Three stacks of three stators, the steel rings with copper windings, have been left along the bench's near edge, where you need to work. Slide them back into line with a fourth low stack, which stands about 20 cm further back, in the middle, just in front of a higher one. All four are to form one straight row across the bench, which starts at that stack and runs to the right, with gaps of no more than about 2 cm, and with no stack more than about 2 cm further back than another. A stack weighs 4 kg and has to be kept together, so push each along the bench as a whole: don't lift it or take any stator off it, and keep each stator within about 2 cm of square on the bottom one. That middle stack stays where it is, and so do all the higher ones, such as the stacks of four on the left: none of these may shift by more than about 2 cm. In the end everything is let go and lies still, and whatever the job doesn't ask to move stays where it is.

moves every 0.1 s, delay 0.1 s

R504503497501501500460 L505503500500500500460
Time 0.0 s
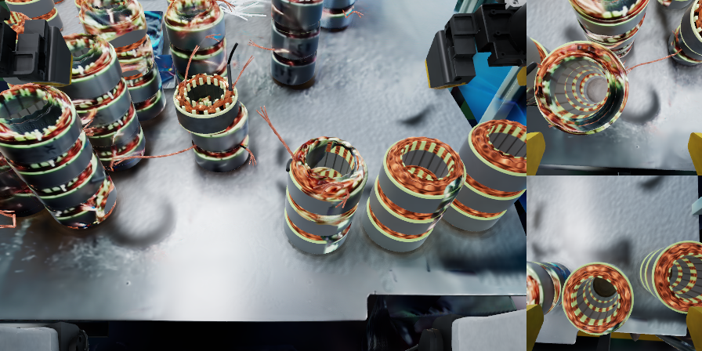C551 R566567342498590544600499507094 L430566335499589546600498507094

R508507494502501500460 L511506500500500500460
R516513487506503500472 L522512499502501500471
R520515482510503500490 L532513498504501501489
R516511481510502500495 L529510496504500501495
R513515482510500500500 L528510496505499500500
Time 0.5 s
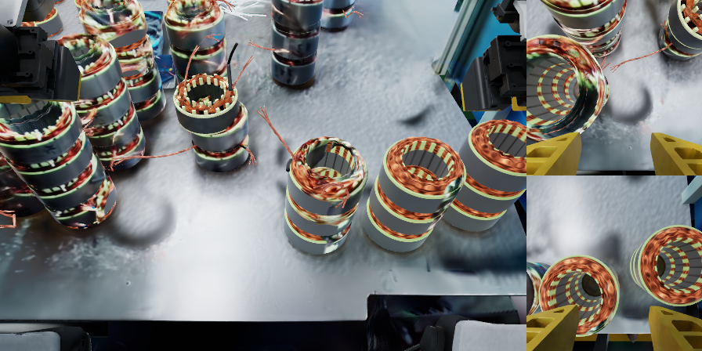C551 R573574338501589546600499500045 L439572335501589546600497503044

R514520484511500501500 L528514497505498500500
R515525482511501501500 L531517496505499500500
R513527485512500500500 L531517495505498500500
R511529488513499500500 L530517495506497500500
R510531489513499500500 L529518495507497500500
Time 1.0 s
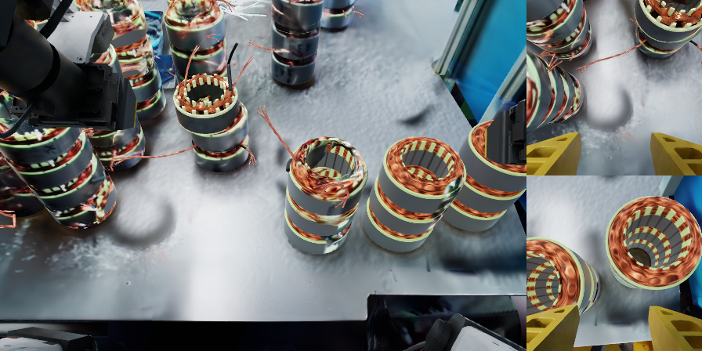C551 R583585330506582557600498492045 L453580334503586550600498498044

R503519494510497501500 L517511497505496500500
R502519498510496500500 L515511497505496500500
R506523501512496499500 L520512498507497500500
R508533498513497500500 L527518496508498500500
R502522499510496501500 L517511497506497500500
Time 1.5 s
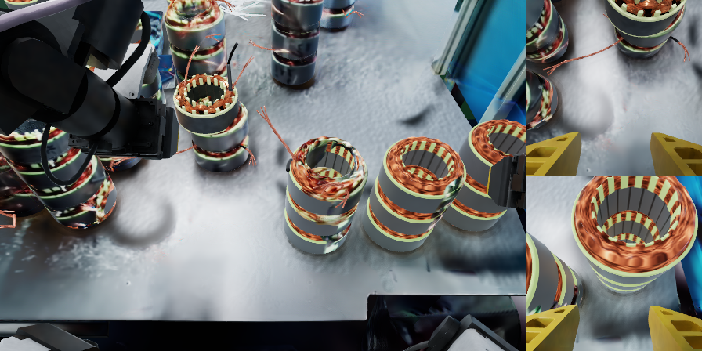C551 R589598327509574567599499488045 L464588333504583555600498495044

R499521502510494500500 L516512496507496500500
R502522505513493499500 L522513497509496500500
R503530503513494500500 L527518494508498500500
R500530503512492501500 L525520493509496500500
R498527505512491501500 L525521493509496500500
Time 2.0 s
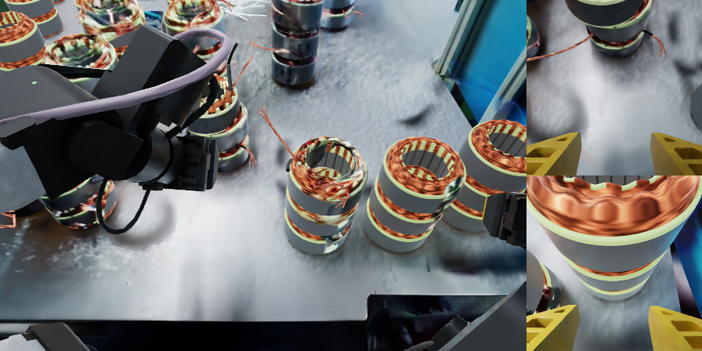C551 R593611326509564576599498489045 L476596330506579561600499492044

R497524506511491501500 L524522492509496500500
R495522506511491501500 L524521491509495500500
R495519507511491501500 L524521490510495500500
R494518506510491502500 L523520490510495500500
R494516506509491502500 L522520490511495500500
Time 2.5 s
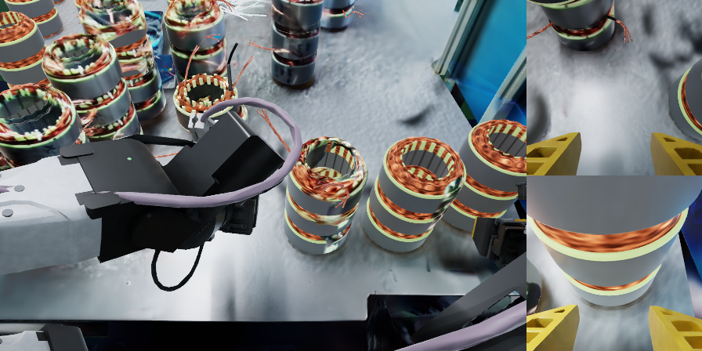C551 R595623328504555583600499496045 L490607325507573568600500490044

R494514506509492502500 L523519489512495499500
R494512506509492502500 L522519489512496499500
R494510506509493502500 L522519489513496499500
R495508507510493502500 L523519489513496499500
R496507506510494503500 L523519488513496499500
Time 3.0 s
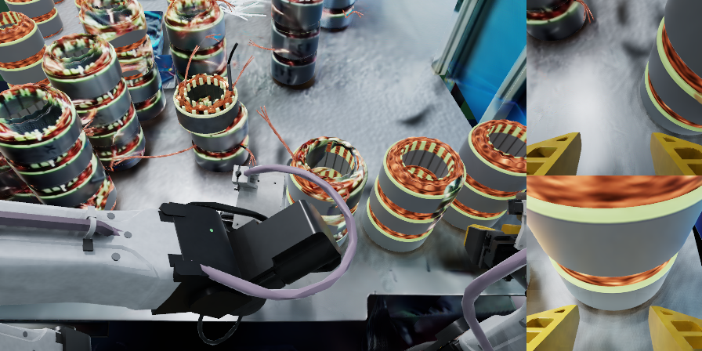C551 R595631330498547588600499503045 L502618319508564576599501489044

R494504504507495504500 L524519491514496498500
R493499502504496503500 L525517495515496497500
R495495501504497501500 L524515497515496498500
R496495501503498500500 L517506499512497498500
R497495501503498501500 L519499505511497496500
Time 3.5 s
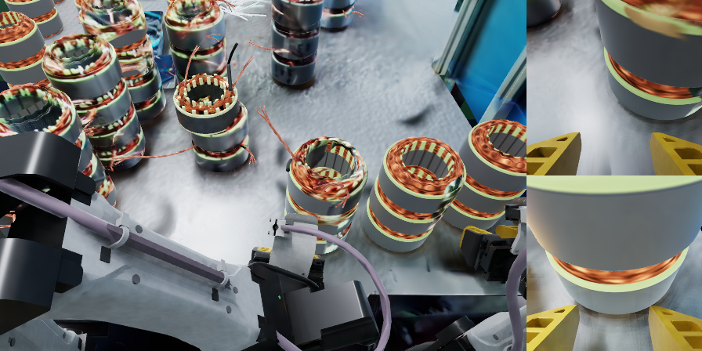C551 R595633331494543590600501506045 L511630315506554584599505490044

R497495501503498500500 L523494509511497494500
R498495501503499500500 L523496509510497496500
R499497501 L519497507509498498500
R500498500 L518495506508498498500
L517494505507498498500
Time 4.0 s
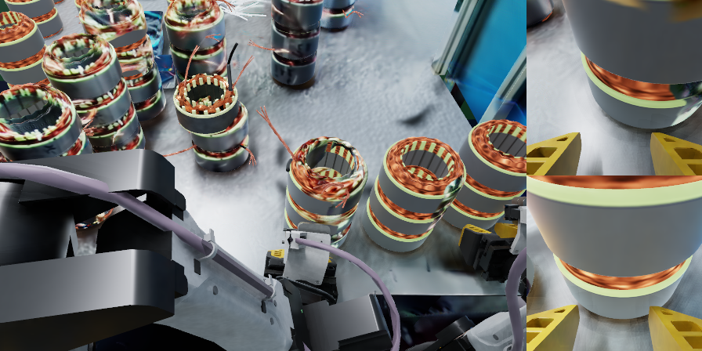C551 R594632331493541591600500508045 L516634317505547588600503493044

L516494505507499498500
L516493505506499497500
L515494504506499498500
L515494504506499498500
L513493503505499499500
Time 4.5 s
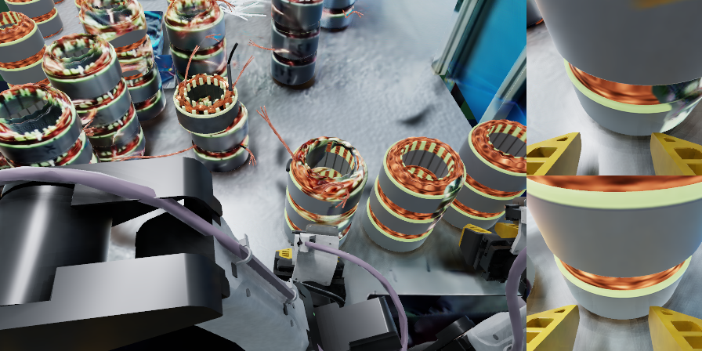C551 R594632331493540591600501508045 L519635319504544590600502494044

L510492502505500499500
L509491502504500499500
L508492502504500499500
L507492501504500499500
L507492501503500499500
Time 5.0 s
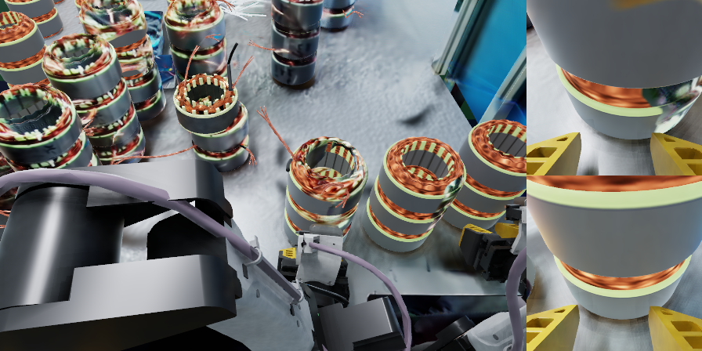C551 R594632331493540591600501507045 L521635319504542591600502494044

L506493501
L505495500
L503498499
L502499499
hold
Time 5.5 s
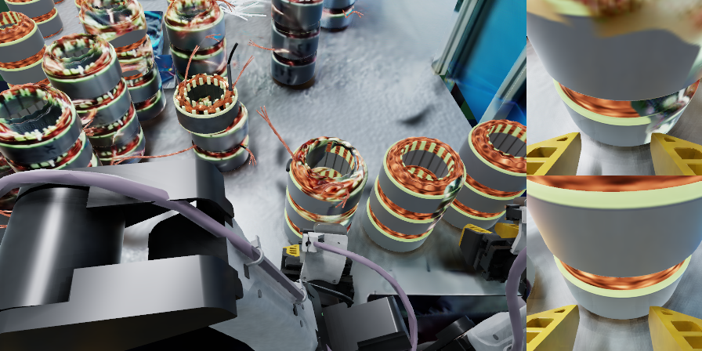C551 R594632331493540591600501507045 L522633319504540592600502494044

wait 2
R500500504500499499500 L499501505500499500500
R499500508 L498501510
R499500510500498499500 L496501515500498501500
R497502511 L493503517500497502500
R498503512 L491504519499497503500
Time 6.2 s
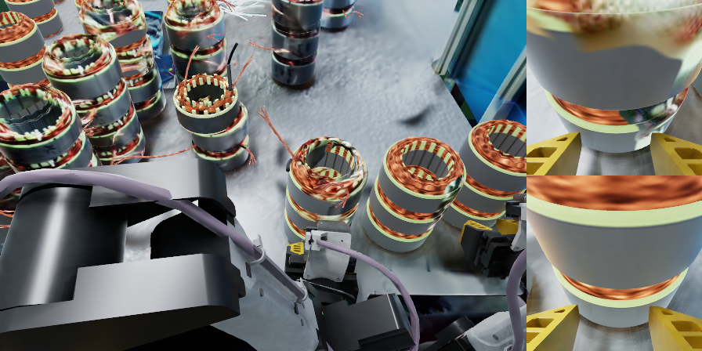C551 R594631333493539592600499508045 L524632321506539592600500494044

R499503513499498501500 L490505521499496503500
R493500516500494502500 L489504525499493502500
R489497520502490502500 L488503528499489502500
R485492526505486502500 L488502534500484502500
R480490529507483503500 L486501538501479500500
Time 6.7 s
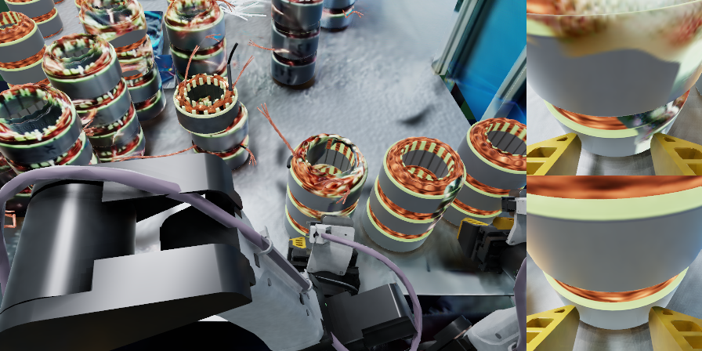C551 R594633335493542590600501507045 L524633323503539592600504495044

R475488532508480503500 L484500544502475498500
R471486534508479504500 L482499547504473496500
R470485534508478504500 L478499549505473495500
R470486533508479504500 L475499550506474494500
R471486533508479503500 L471498550506478495500
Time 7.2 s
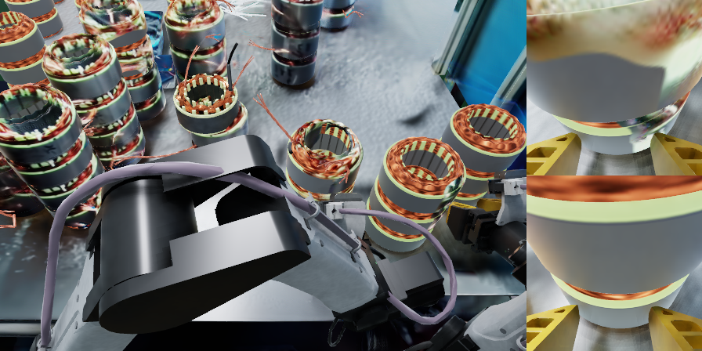C551 R591632344481540590598503519045 L526634333483541590599507516045

R470488532507480503500 L468498550506481497500
R500500500500500500500 L500500500500500500500
R500500500500500500500 L500500500500500500500
L499501492
R498499503 L495501496
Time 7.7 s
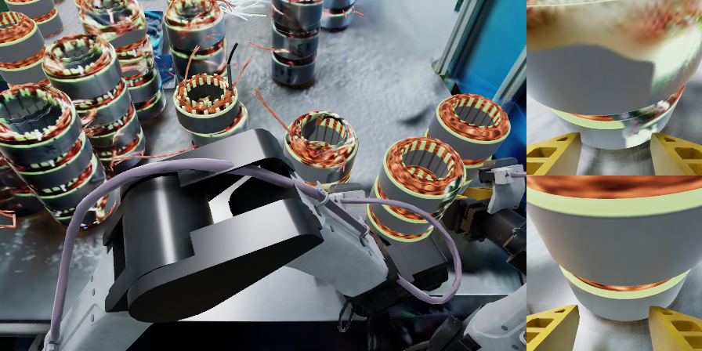C551 R588632349475539588597504526045 L527634336480540589598505520044

R500499503 L496500497
R500499503 L496500499
R500499503 L496500499
R500499503 L496500499
R505500508500501497500 L496500504501496499500
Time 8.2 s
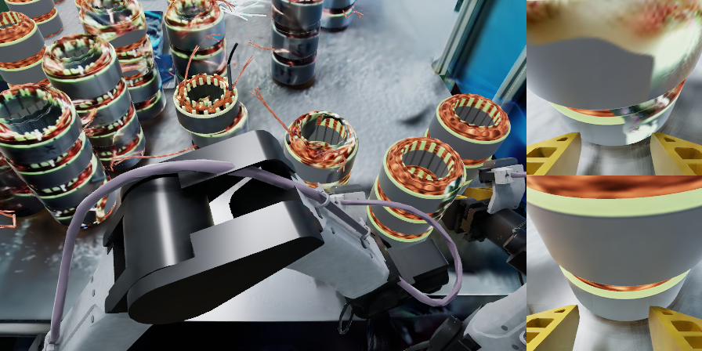C551 R588632349475539588597504526045 L527634336480540589598505520044

R510501514500502495500 L498499509502493496500
R509501518499502496500 L499499513502493495500
R506503518499502498500 L497501515502495496500
R496500514500499498500 L482504519501493500500
R490498512501497498500 L469507524499491502500
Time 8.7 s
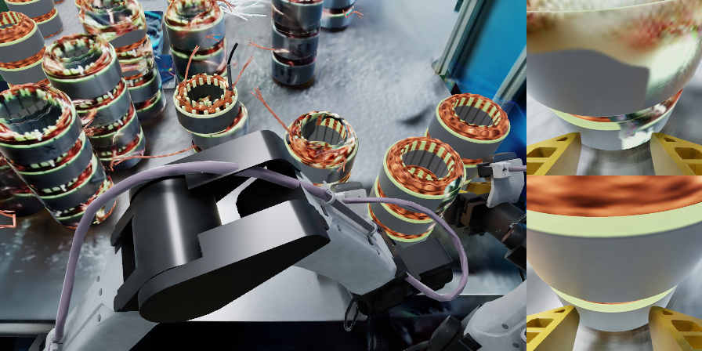C551 R589632352477540589597501525045 L527633337477540589597502524044

R486496514502492499500 L469506525500491503500
R482494516503488501500 L467504528501491503500
R475491519505482503500 L464501533502492504500
R468488522506478505500 L460499538503493505500
R463486522508475506500 L455495541503495507500
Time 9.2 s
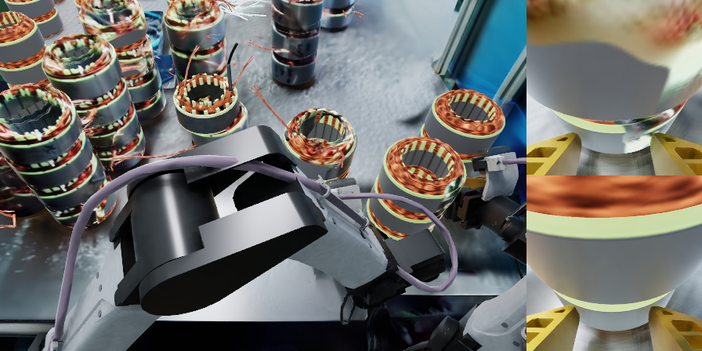C551 R588632355475541588596501527045 L526635340478539589597498525044

R459485520509474506500 L451491543502496508500
R459485519509475505500 L450490543501496510500
R460486519508476504500 L450489543500496511500
R462487519508477504500 L451490542501494511500
R464488519508478504500 L452490541501493510500
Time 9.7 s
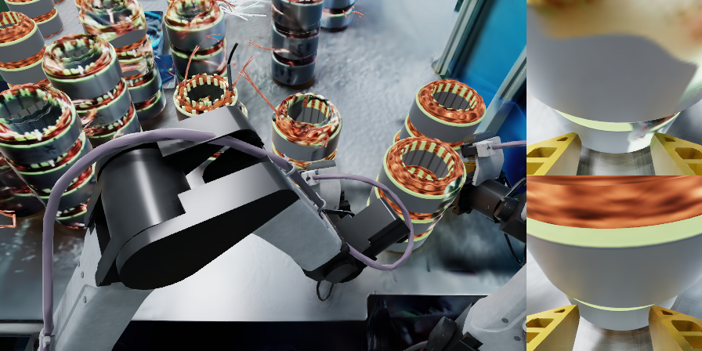C551 R582631362461538584591504541045 L521635350483538591598496520044

R466490519507479503500 L452490541501491509500
R468491519506480502500 L453490541501490507500
R471495520504483500500 L455492541501489506500
R473498520504485498500 L457493542501489504500
R476501521503486497500 L460494542501489503500
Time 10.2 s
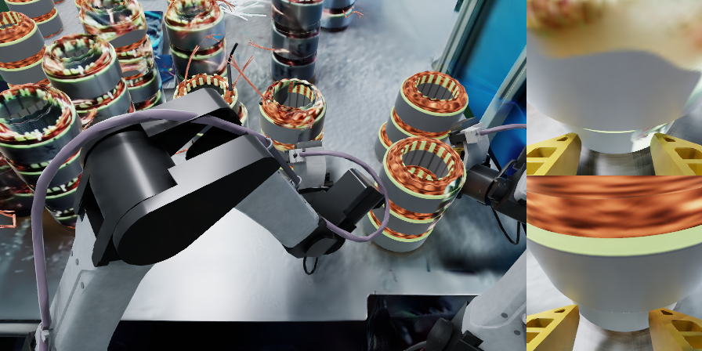C551 R578630368451537579586505551045 L515635360482540590598501520044

R478504522501487496500 L463495542501488501500
R479504520501489496500 L466496539501488501500
R480505517501490496500 L469497535502488500500
R481505513501491497500 L471498529501490501500
R482505511501492498500 L473498525501490501500
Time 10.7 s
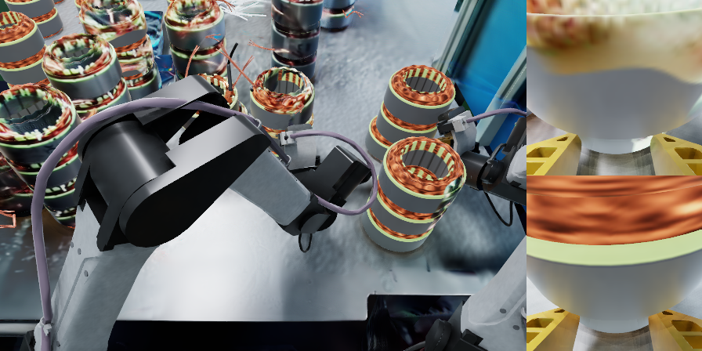C551 R576631374448540575582502557045 L512634368478541589597501523044

R488504502501493498500 L476498514501491501500
R493504495500493499500 L478497507502491501500
R494503494501493499500 L478497506502491501500
R498498494503497499500 L479495503502495501500
R502494495504500499500 L481492501503498501500
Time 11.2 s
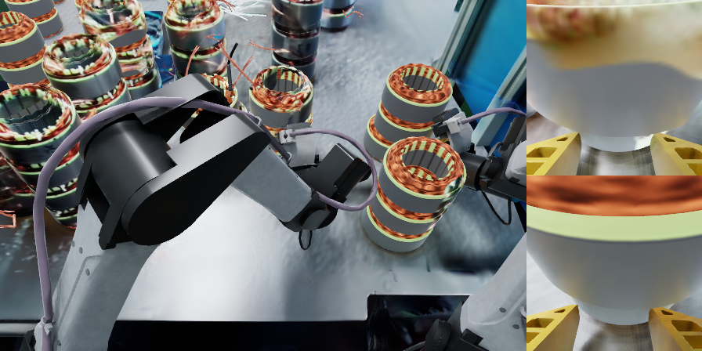C551 R574632373446543572580502559045 L511635368477542588597501525044

R503493493503502500500 L481491499502500501500
R502492491502503501500 L482489497501501502500
R505490492501505501500 L486486497501503501500
R507491492501506501500 L490485497501504500500
R508492492500506501500 L492487496500506500500
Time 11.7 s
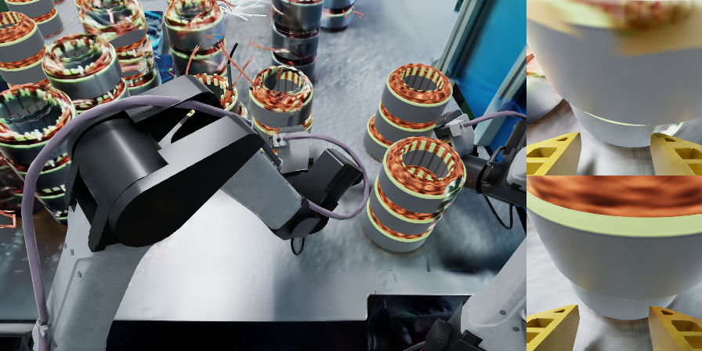C551 R575631372447541575582500558045 L509634366478540589597501523044

R507495494500505500500 L494491497499505500500
R505497496500504500500 L496494498499504500500
R503498497 L497495500499503500500
R503499497 L497495500499503499500
R503498498 L497495500499502499500
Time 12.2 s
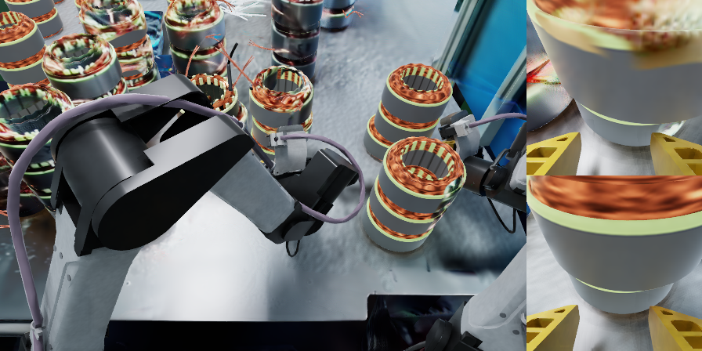C551 R576630370450540576584501555045 L508632365480539590598503520044

R503498498 L497495500499502498500
R503498499 L497495501
R502499499 L497497501
L498500501
hold
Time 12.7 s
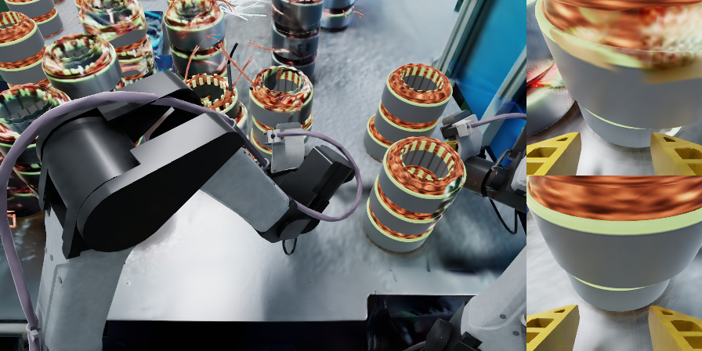C551 R576629370451540577585500553045 L507631365482539590598501519044

hold
hold
hold
R502500499500502499500 L497497498499502500500
R504500499499504499500 L495494496498504500500
R511498498498510500500 L489485490495510500500
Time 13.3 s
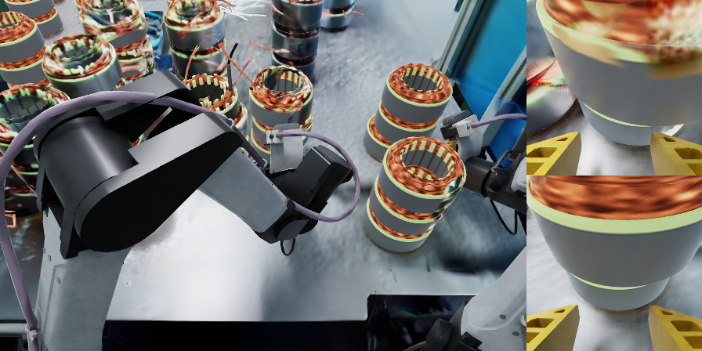C551 R577629370452540578585499552045 L506631365483540590598501517044

R517497497497515500500 L487477485493515499500
R523496493497520500500 L484474479492519500500
R527496491496523501500 L484477476491522501500
R521499492496518502500 L491490480492519502500
R522500484495518502500 L492495479492520503500
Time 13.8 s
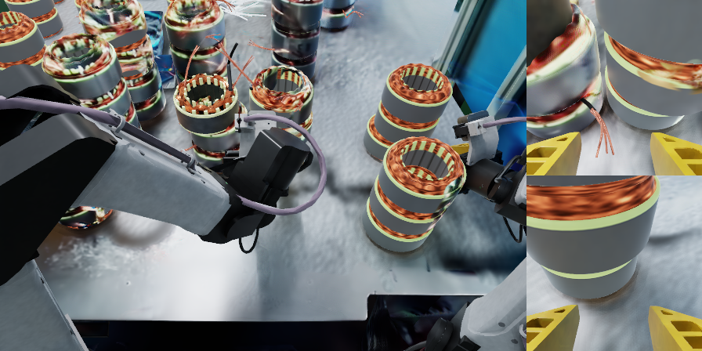C551 R584626368470541586594497534045 L498619358500546589600499501044

R523500474495519502500 L489498474491521504500
R521499475496516501500 L489499476492519503500
R515501471496512500500 L493496478494518502500
R509505465495509501500 L493500476494519503500
R505507458495508501500 L489502472493520503500
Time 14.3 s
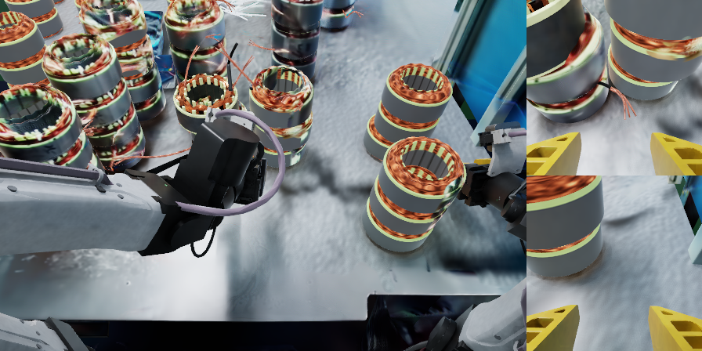C551 R592624357488545589599499514045 L491615349516553583598500480044

R503504473497504499500 L496502481495516502500
R496505474 L499503480496516502500
R491508469498498499500 L496507476495517503500
R487509460497497500500 L490507471494518503500
R489505474499495499500 L497503480496514501500
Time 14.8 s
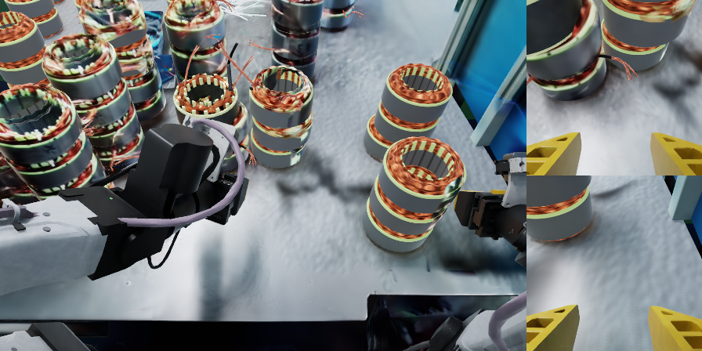C551 R593627342496549587600502504045 L485615340529558576593501464044

R484503478502491497500 L502503485497512501500
R478506474502489498500 L503507486496511502500
R474508469501488499500 L499509486496509502500
R471505474504484497500 L501507490497507501500
R469503479507481495500 L502507493497505501500
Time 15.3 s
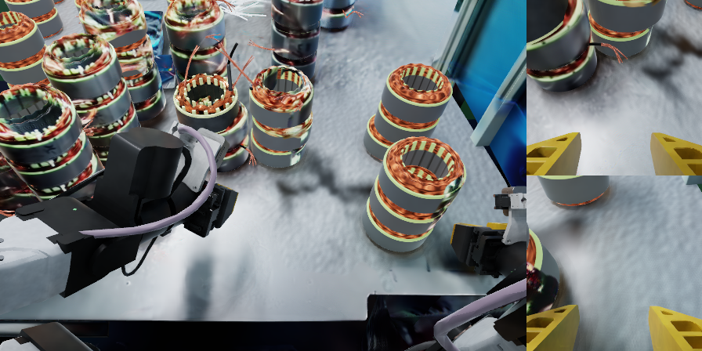C551 R588630329491552585600505507045 L483614335537558572589501454044

R475500488508483495500 L503507495497503501500
R475498494510481494500 L502508496497502501500
R473498496510481496500 L502507496497502501500
R476498497509483497500 L502507497497502501500
R482495501510483496500 L502506497497502501500
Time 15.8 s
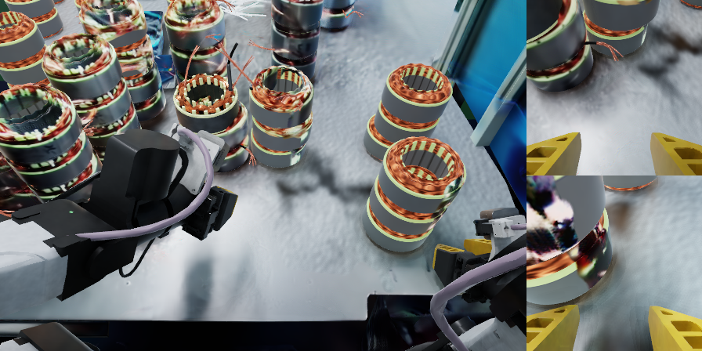C551 R577632322476549584597505525045 L483614334539559571587501452044

R485494503509483497500 L501505498
R488493505509484497500 L501503499
R492492506509487496500
R494493506508489496500
R493494507506488498500
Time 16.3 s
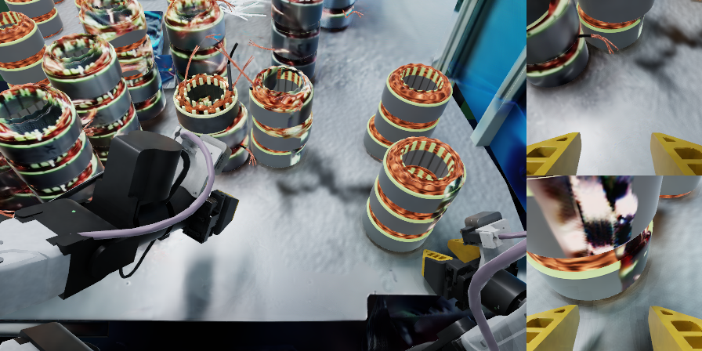C551 R572633321463545582592503540045 L484616334539561569587500450044

R493495508506486499500
R493496509506484500500
R494496508506486499500
R498496507506490498500
R499495506506494498500
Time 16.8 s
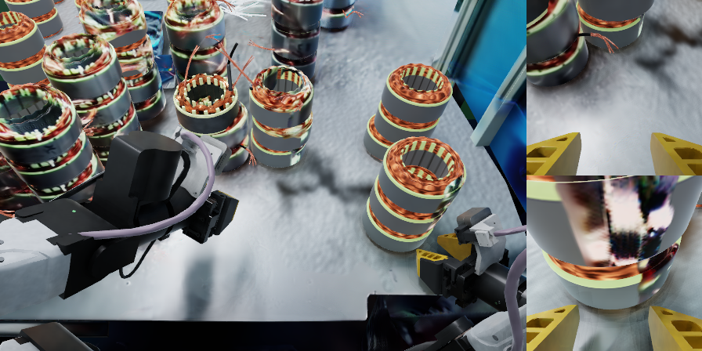C551 R569633322451543576585502553045 L484616334539561569587500450044

R500496505504496500500
R499495505504497501500
R500496505503497501500
R499496503503498501500
R500497502
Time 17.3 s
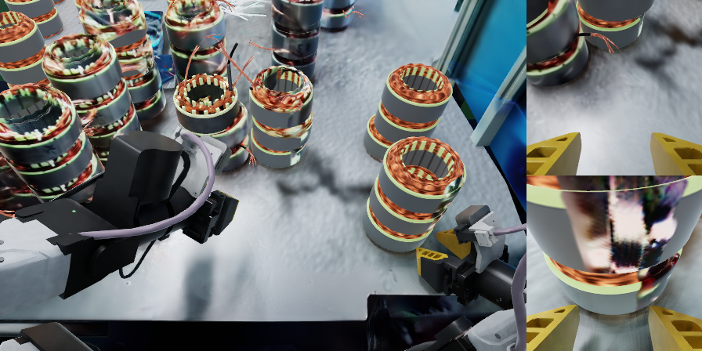C551 R569632323449541575582499557045 L484616334539561569587500450044

hold
hold
hold
hold
hold
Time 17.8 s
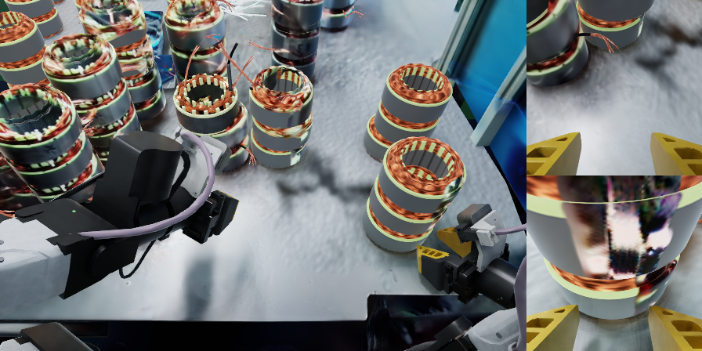C551 R569631324448540576582499557045 L484616334539561569587500450044

hold
R497501503
R495501507
R492500509
R488500508497503505500
R487500503496502506500
R487499500496500508500
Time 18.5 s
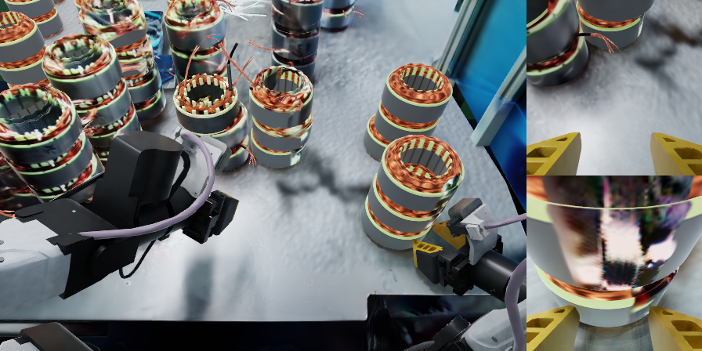C551 R567632327449541575581494559045 L484616334539561569587500450044

R489499502498500506500
R488499506499501504500
R487498511499502503500
R486498514498503504500
R486498516497504506500
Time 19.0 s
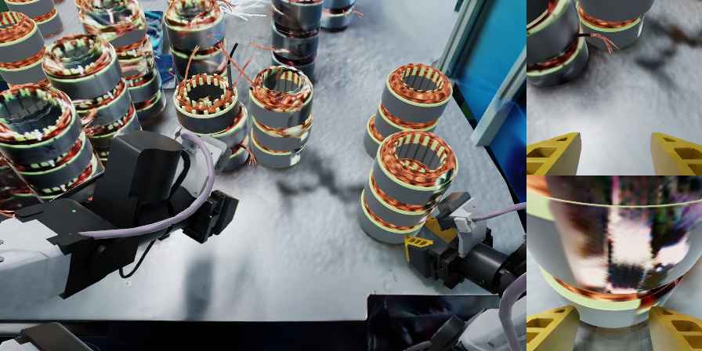C551 R565633330449542575580492559045 L484616334539561569587500450044

R486498516496506507500
R486498516495507508500
R486497516495507508500
R487497517496507508500
R487497517497507507500
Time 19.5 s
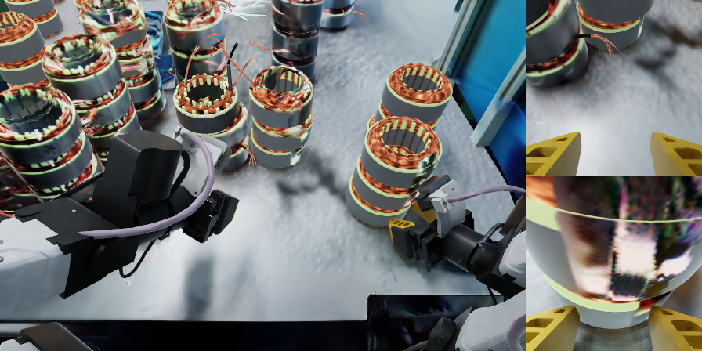C551 R561632338453542577582489556045 L484615334540561569587500450044

R488498518497508507500
R488498518498509507500
R489498518498510506500
R490498518498510506500
R491497519498511505500
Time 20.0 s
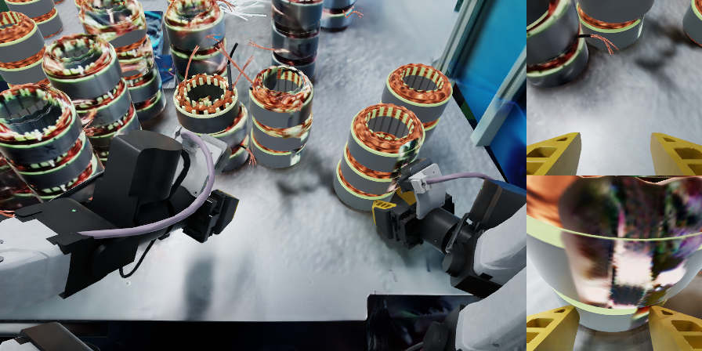C551 R555631346456539581585491551045 L484615334540561569587500450044

R492497520499512504500
R493495522500513504500
R493494523501513504500
R494493525502514504500
R495491527503514503500
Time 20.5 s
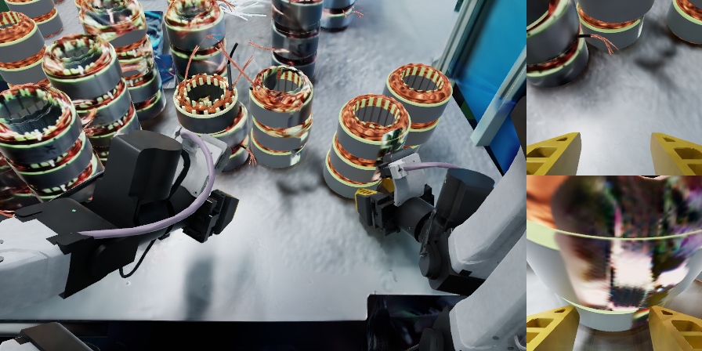C551 R550631352464540584590493542045 L484615334540561569587500450044

R496489529504515503500
R498486532505515503500
R499484534506515503500
R500482535507516503500
R502481535507516503500
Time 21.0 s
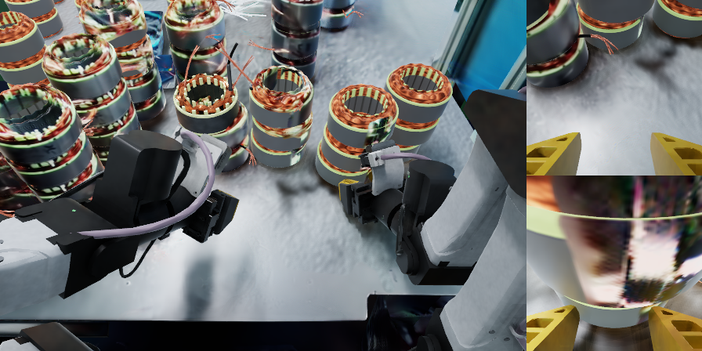C551 R545633358473542587595495532045 L484615334540561569587500450044

R503480536507516503500
R502480536507514503500
R501480536508512503500
R500480536508510503500
R499480536507508504500
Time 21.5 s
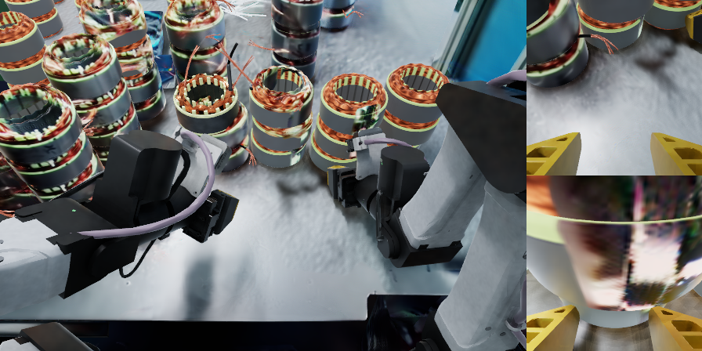C551 R542633366480542589597496524045 L484615334539561569587500450044

R500481532507507503500
R500481529507505503500
R501481524507505503500
R501481521507504503500
R503481511507504502500
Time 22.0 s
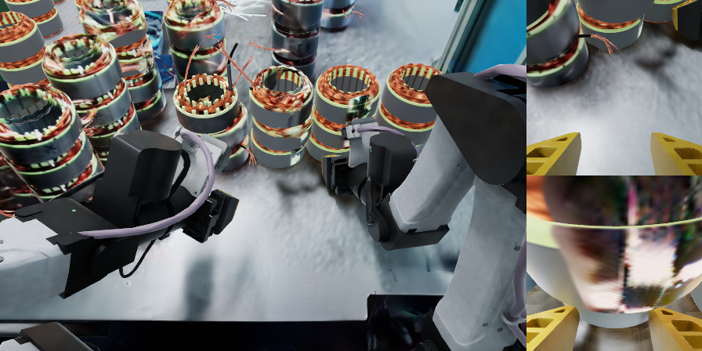C551 R540633372481542589598498522045 L484615334539561569587500450044

R505480502507504502500
R505481501507504502500
R506479496507504502500
R507478491506504502500
R508480488505504502500
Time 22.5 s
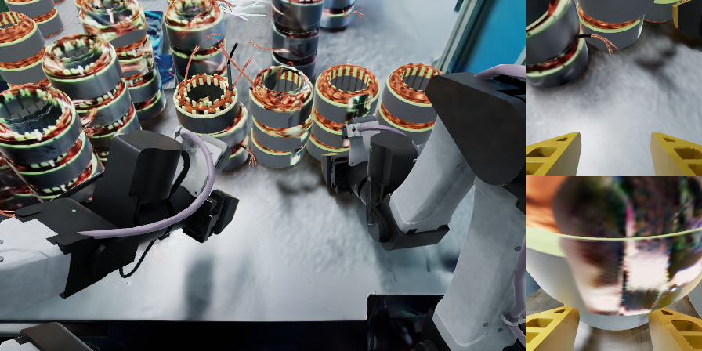C551 R540631372481539590598498522045 L484615334539561569587500450044

R508485488504504502500
R508490488502504501500
R508489489502504501500
R508488489503504501500
R508491488502504501500
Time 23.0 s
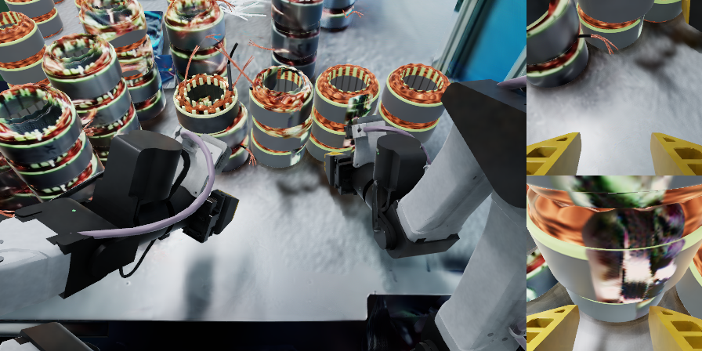C551 R540627368481537591598498522045 L484615334539561569587500450044

R508494490501504501500
R507494493501504501500
R507495495501504501500
R507496495501504501500
R507496495501504501500
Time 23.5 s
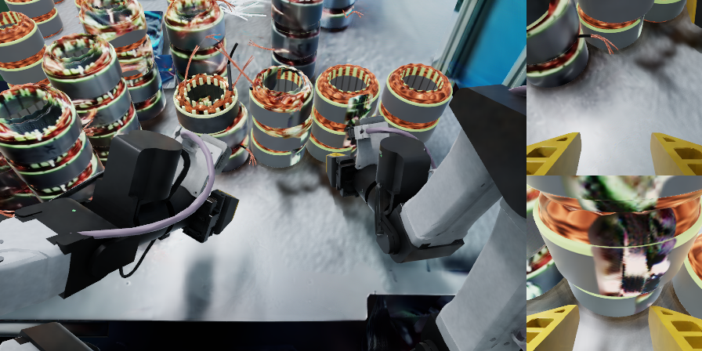C551 R541626367481536591598498522045 L484615334539561569587500450044

R507496495501504501500
R506496497501504501500
R505497499501504501500
R505498500501503500500
R503499500
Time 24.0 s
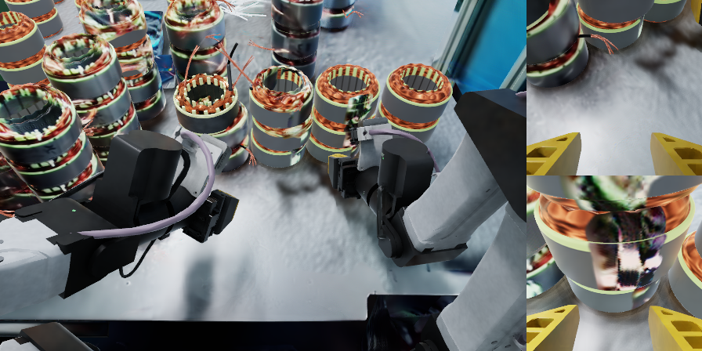C551 R542625365482536592598499520045 L484615334539561569587500450044

R501499501
R501498501
hold
hold
hold
R500499499499500500540 L500500500500500500540
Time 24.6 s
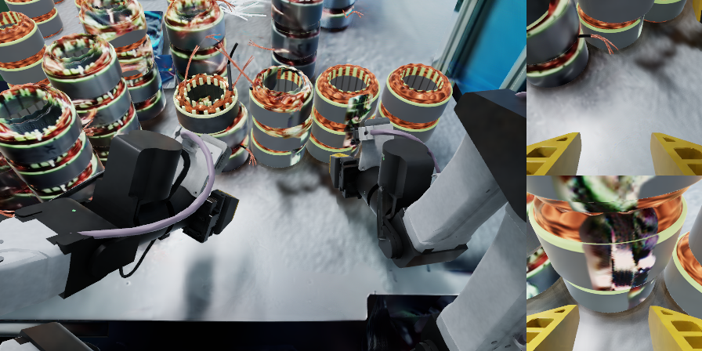C551 R542625365483535592598498518045 L484615334539561569587500450044

R500498497498500500540 L500500500500500500540
R500496493495500500528 L500500500500500500528
R501494490493500499510 L500500500500500500510
R501490487493500499505 L500500500500500500505
R502487486494500499500
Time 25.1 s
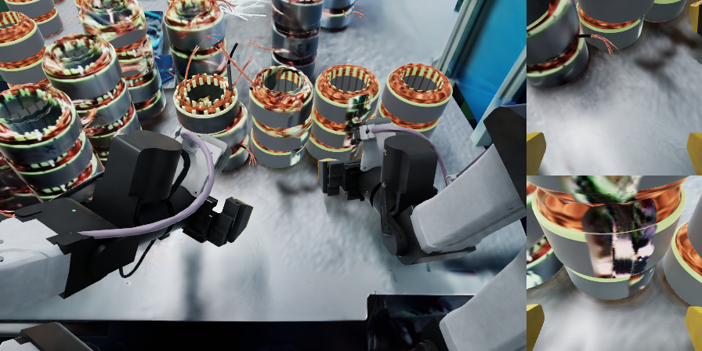C551 R543624362484543589598499519093 L484615334539561569587500450093

R502486484494500499500
R502485483494500499500
R502483483494500499500
R501481485495500499500
R500480494
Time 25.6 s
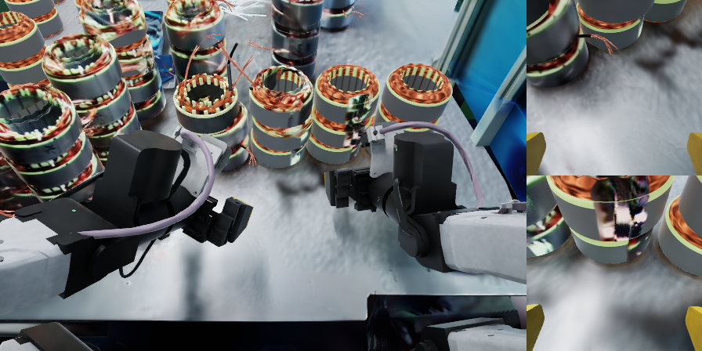C551 R545622352485556582598499519093 L484615334539561569587500450093

R499478499501499500500
R499483498499499500500
R499484497
R498483499501499500500
R498484500500499500500
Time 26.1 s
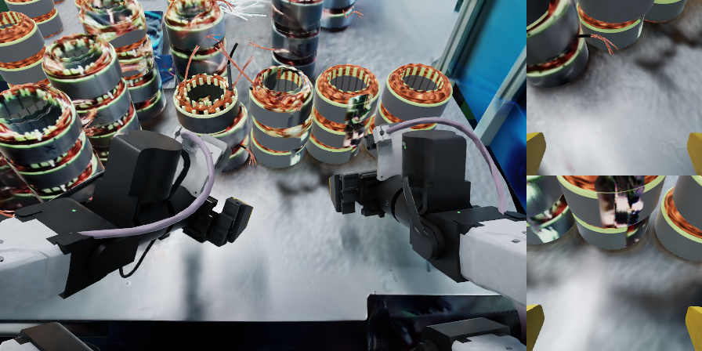C551 R545619347486559579598498519093 L484615334539561569587500450093

R498486502
R498486502
R498486500500499500500
R499486500
R498486503
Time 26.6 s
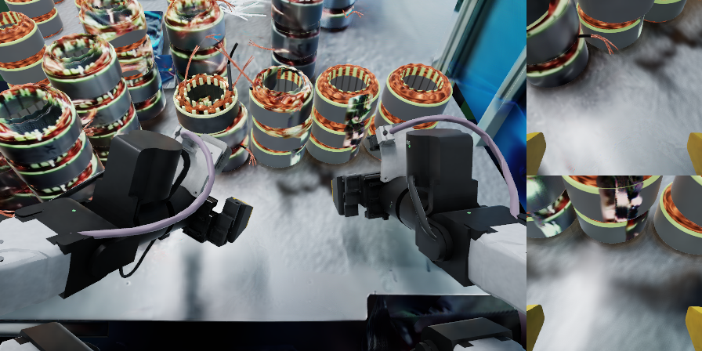C551 R546618344486562577598498519093 L484615334539561569587500450093

R498487505
R498490505
R498490505
R498490505
R498490505
R498492505
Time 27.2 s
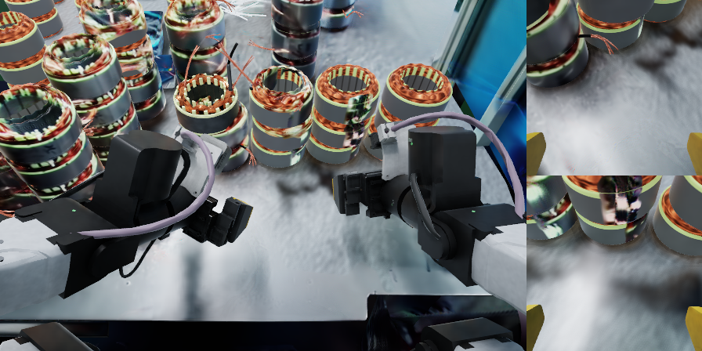C551 R546616344486561578598498519093 L484615334539561569587500450093

R498497502
hold
hold
hold
hold
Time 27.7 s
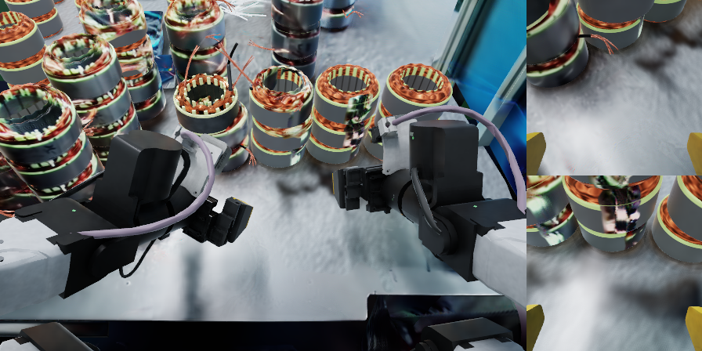C551 R546614345486560579598498519093 L484615334539561569587500450093

hold
hold
hold
hold
hold
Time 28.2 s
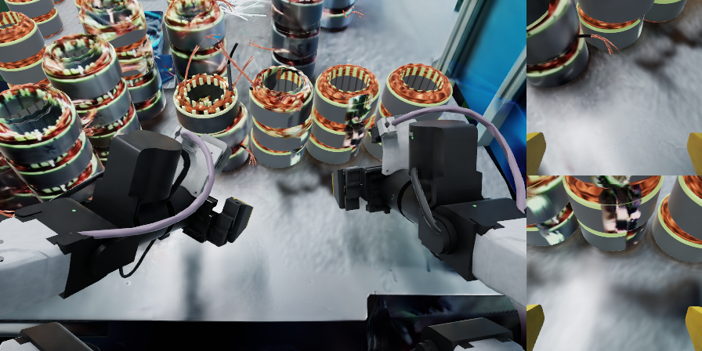C551 R546614345486560578598498519093 L484615334539561569587500450093

hold
hold
hold
hold
hold
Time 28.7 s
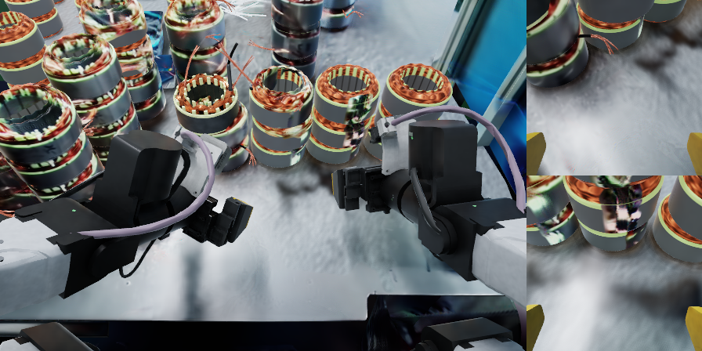C551 R546614345486560578598498519093 L484615334539561569587500450093

hold
hold
hold
hold
hold
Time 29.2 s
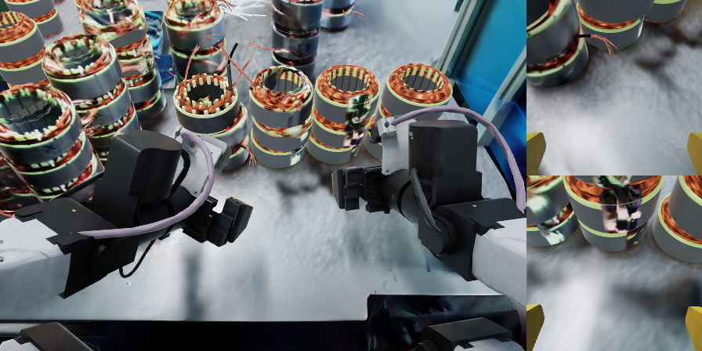C551 R546614345486561578598498519093 L484615334539561569587500450093

done
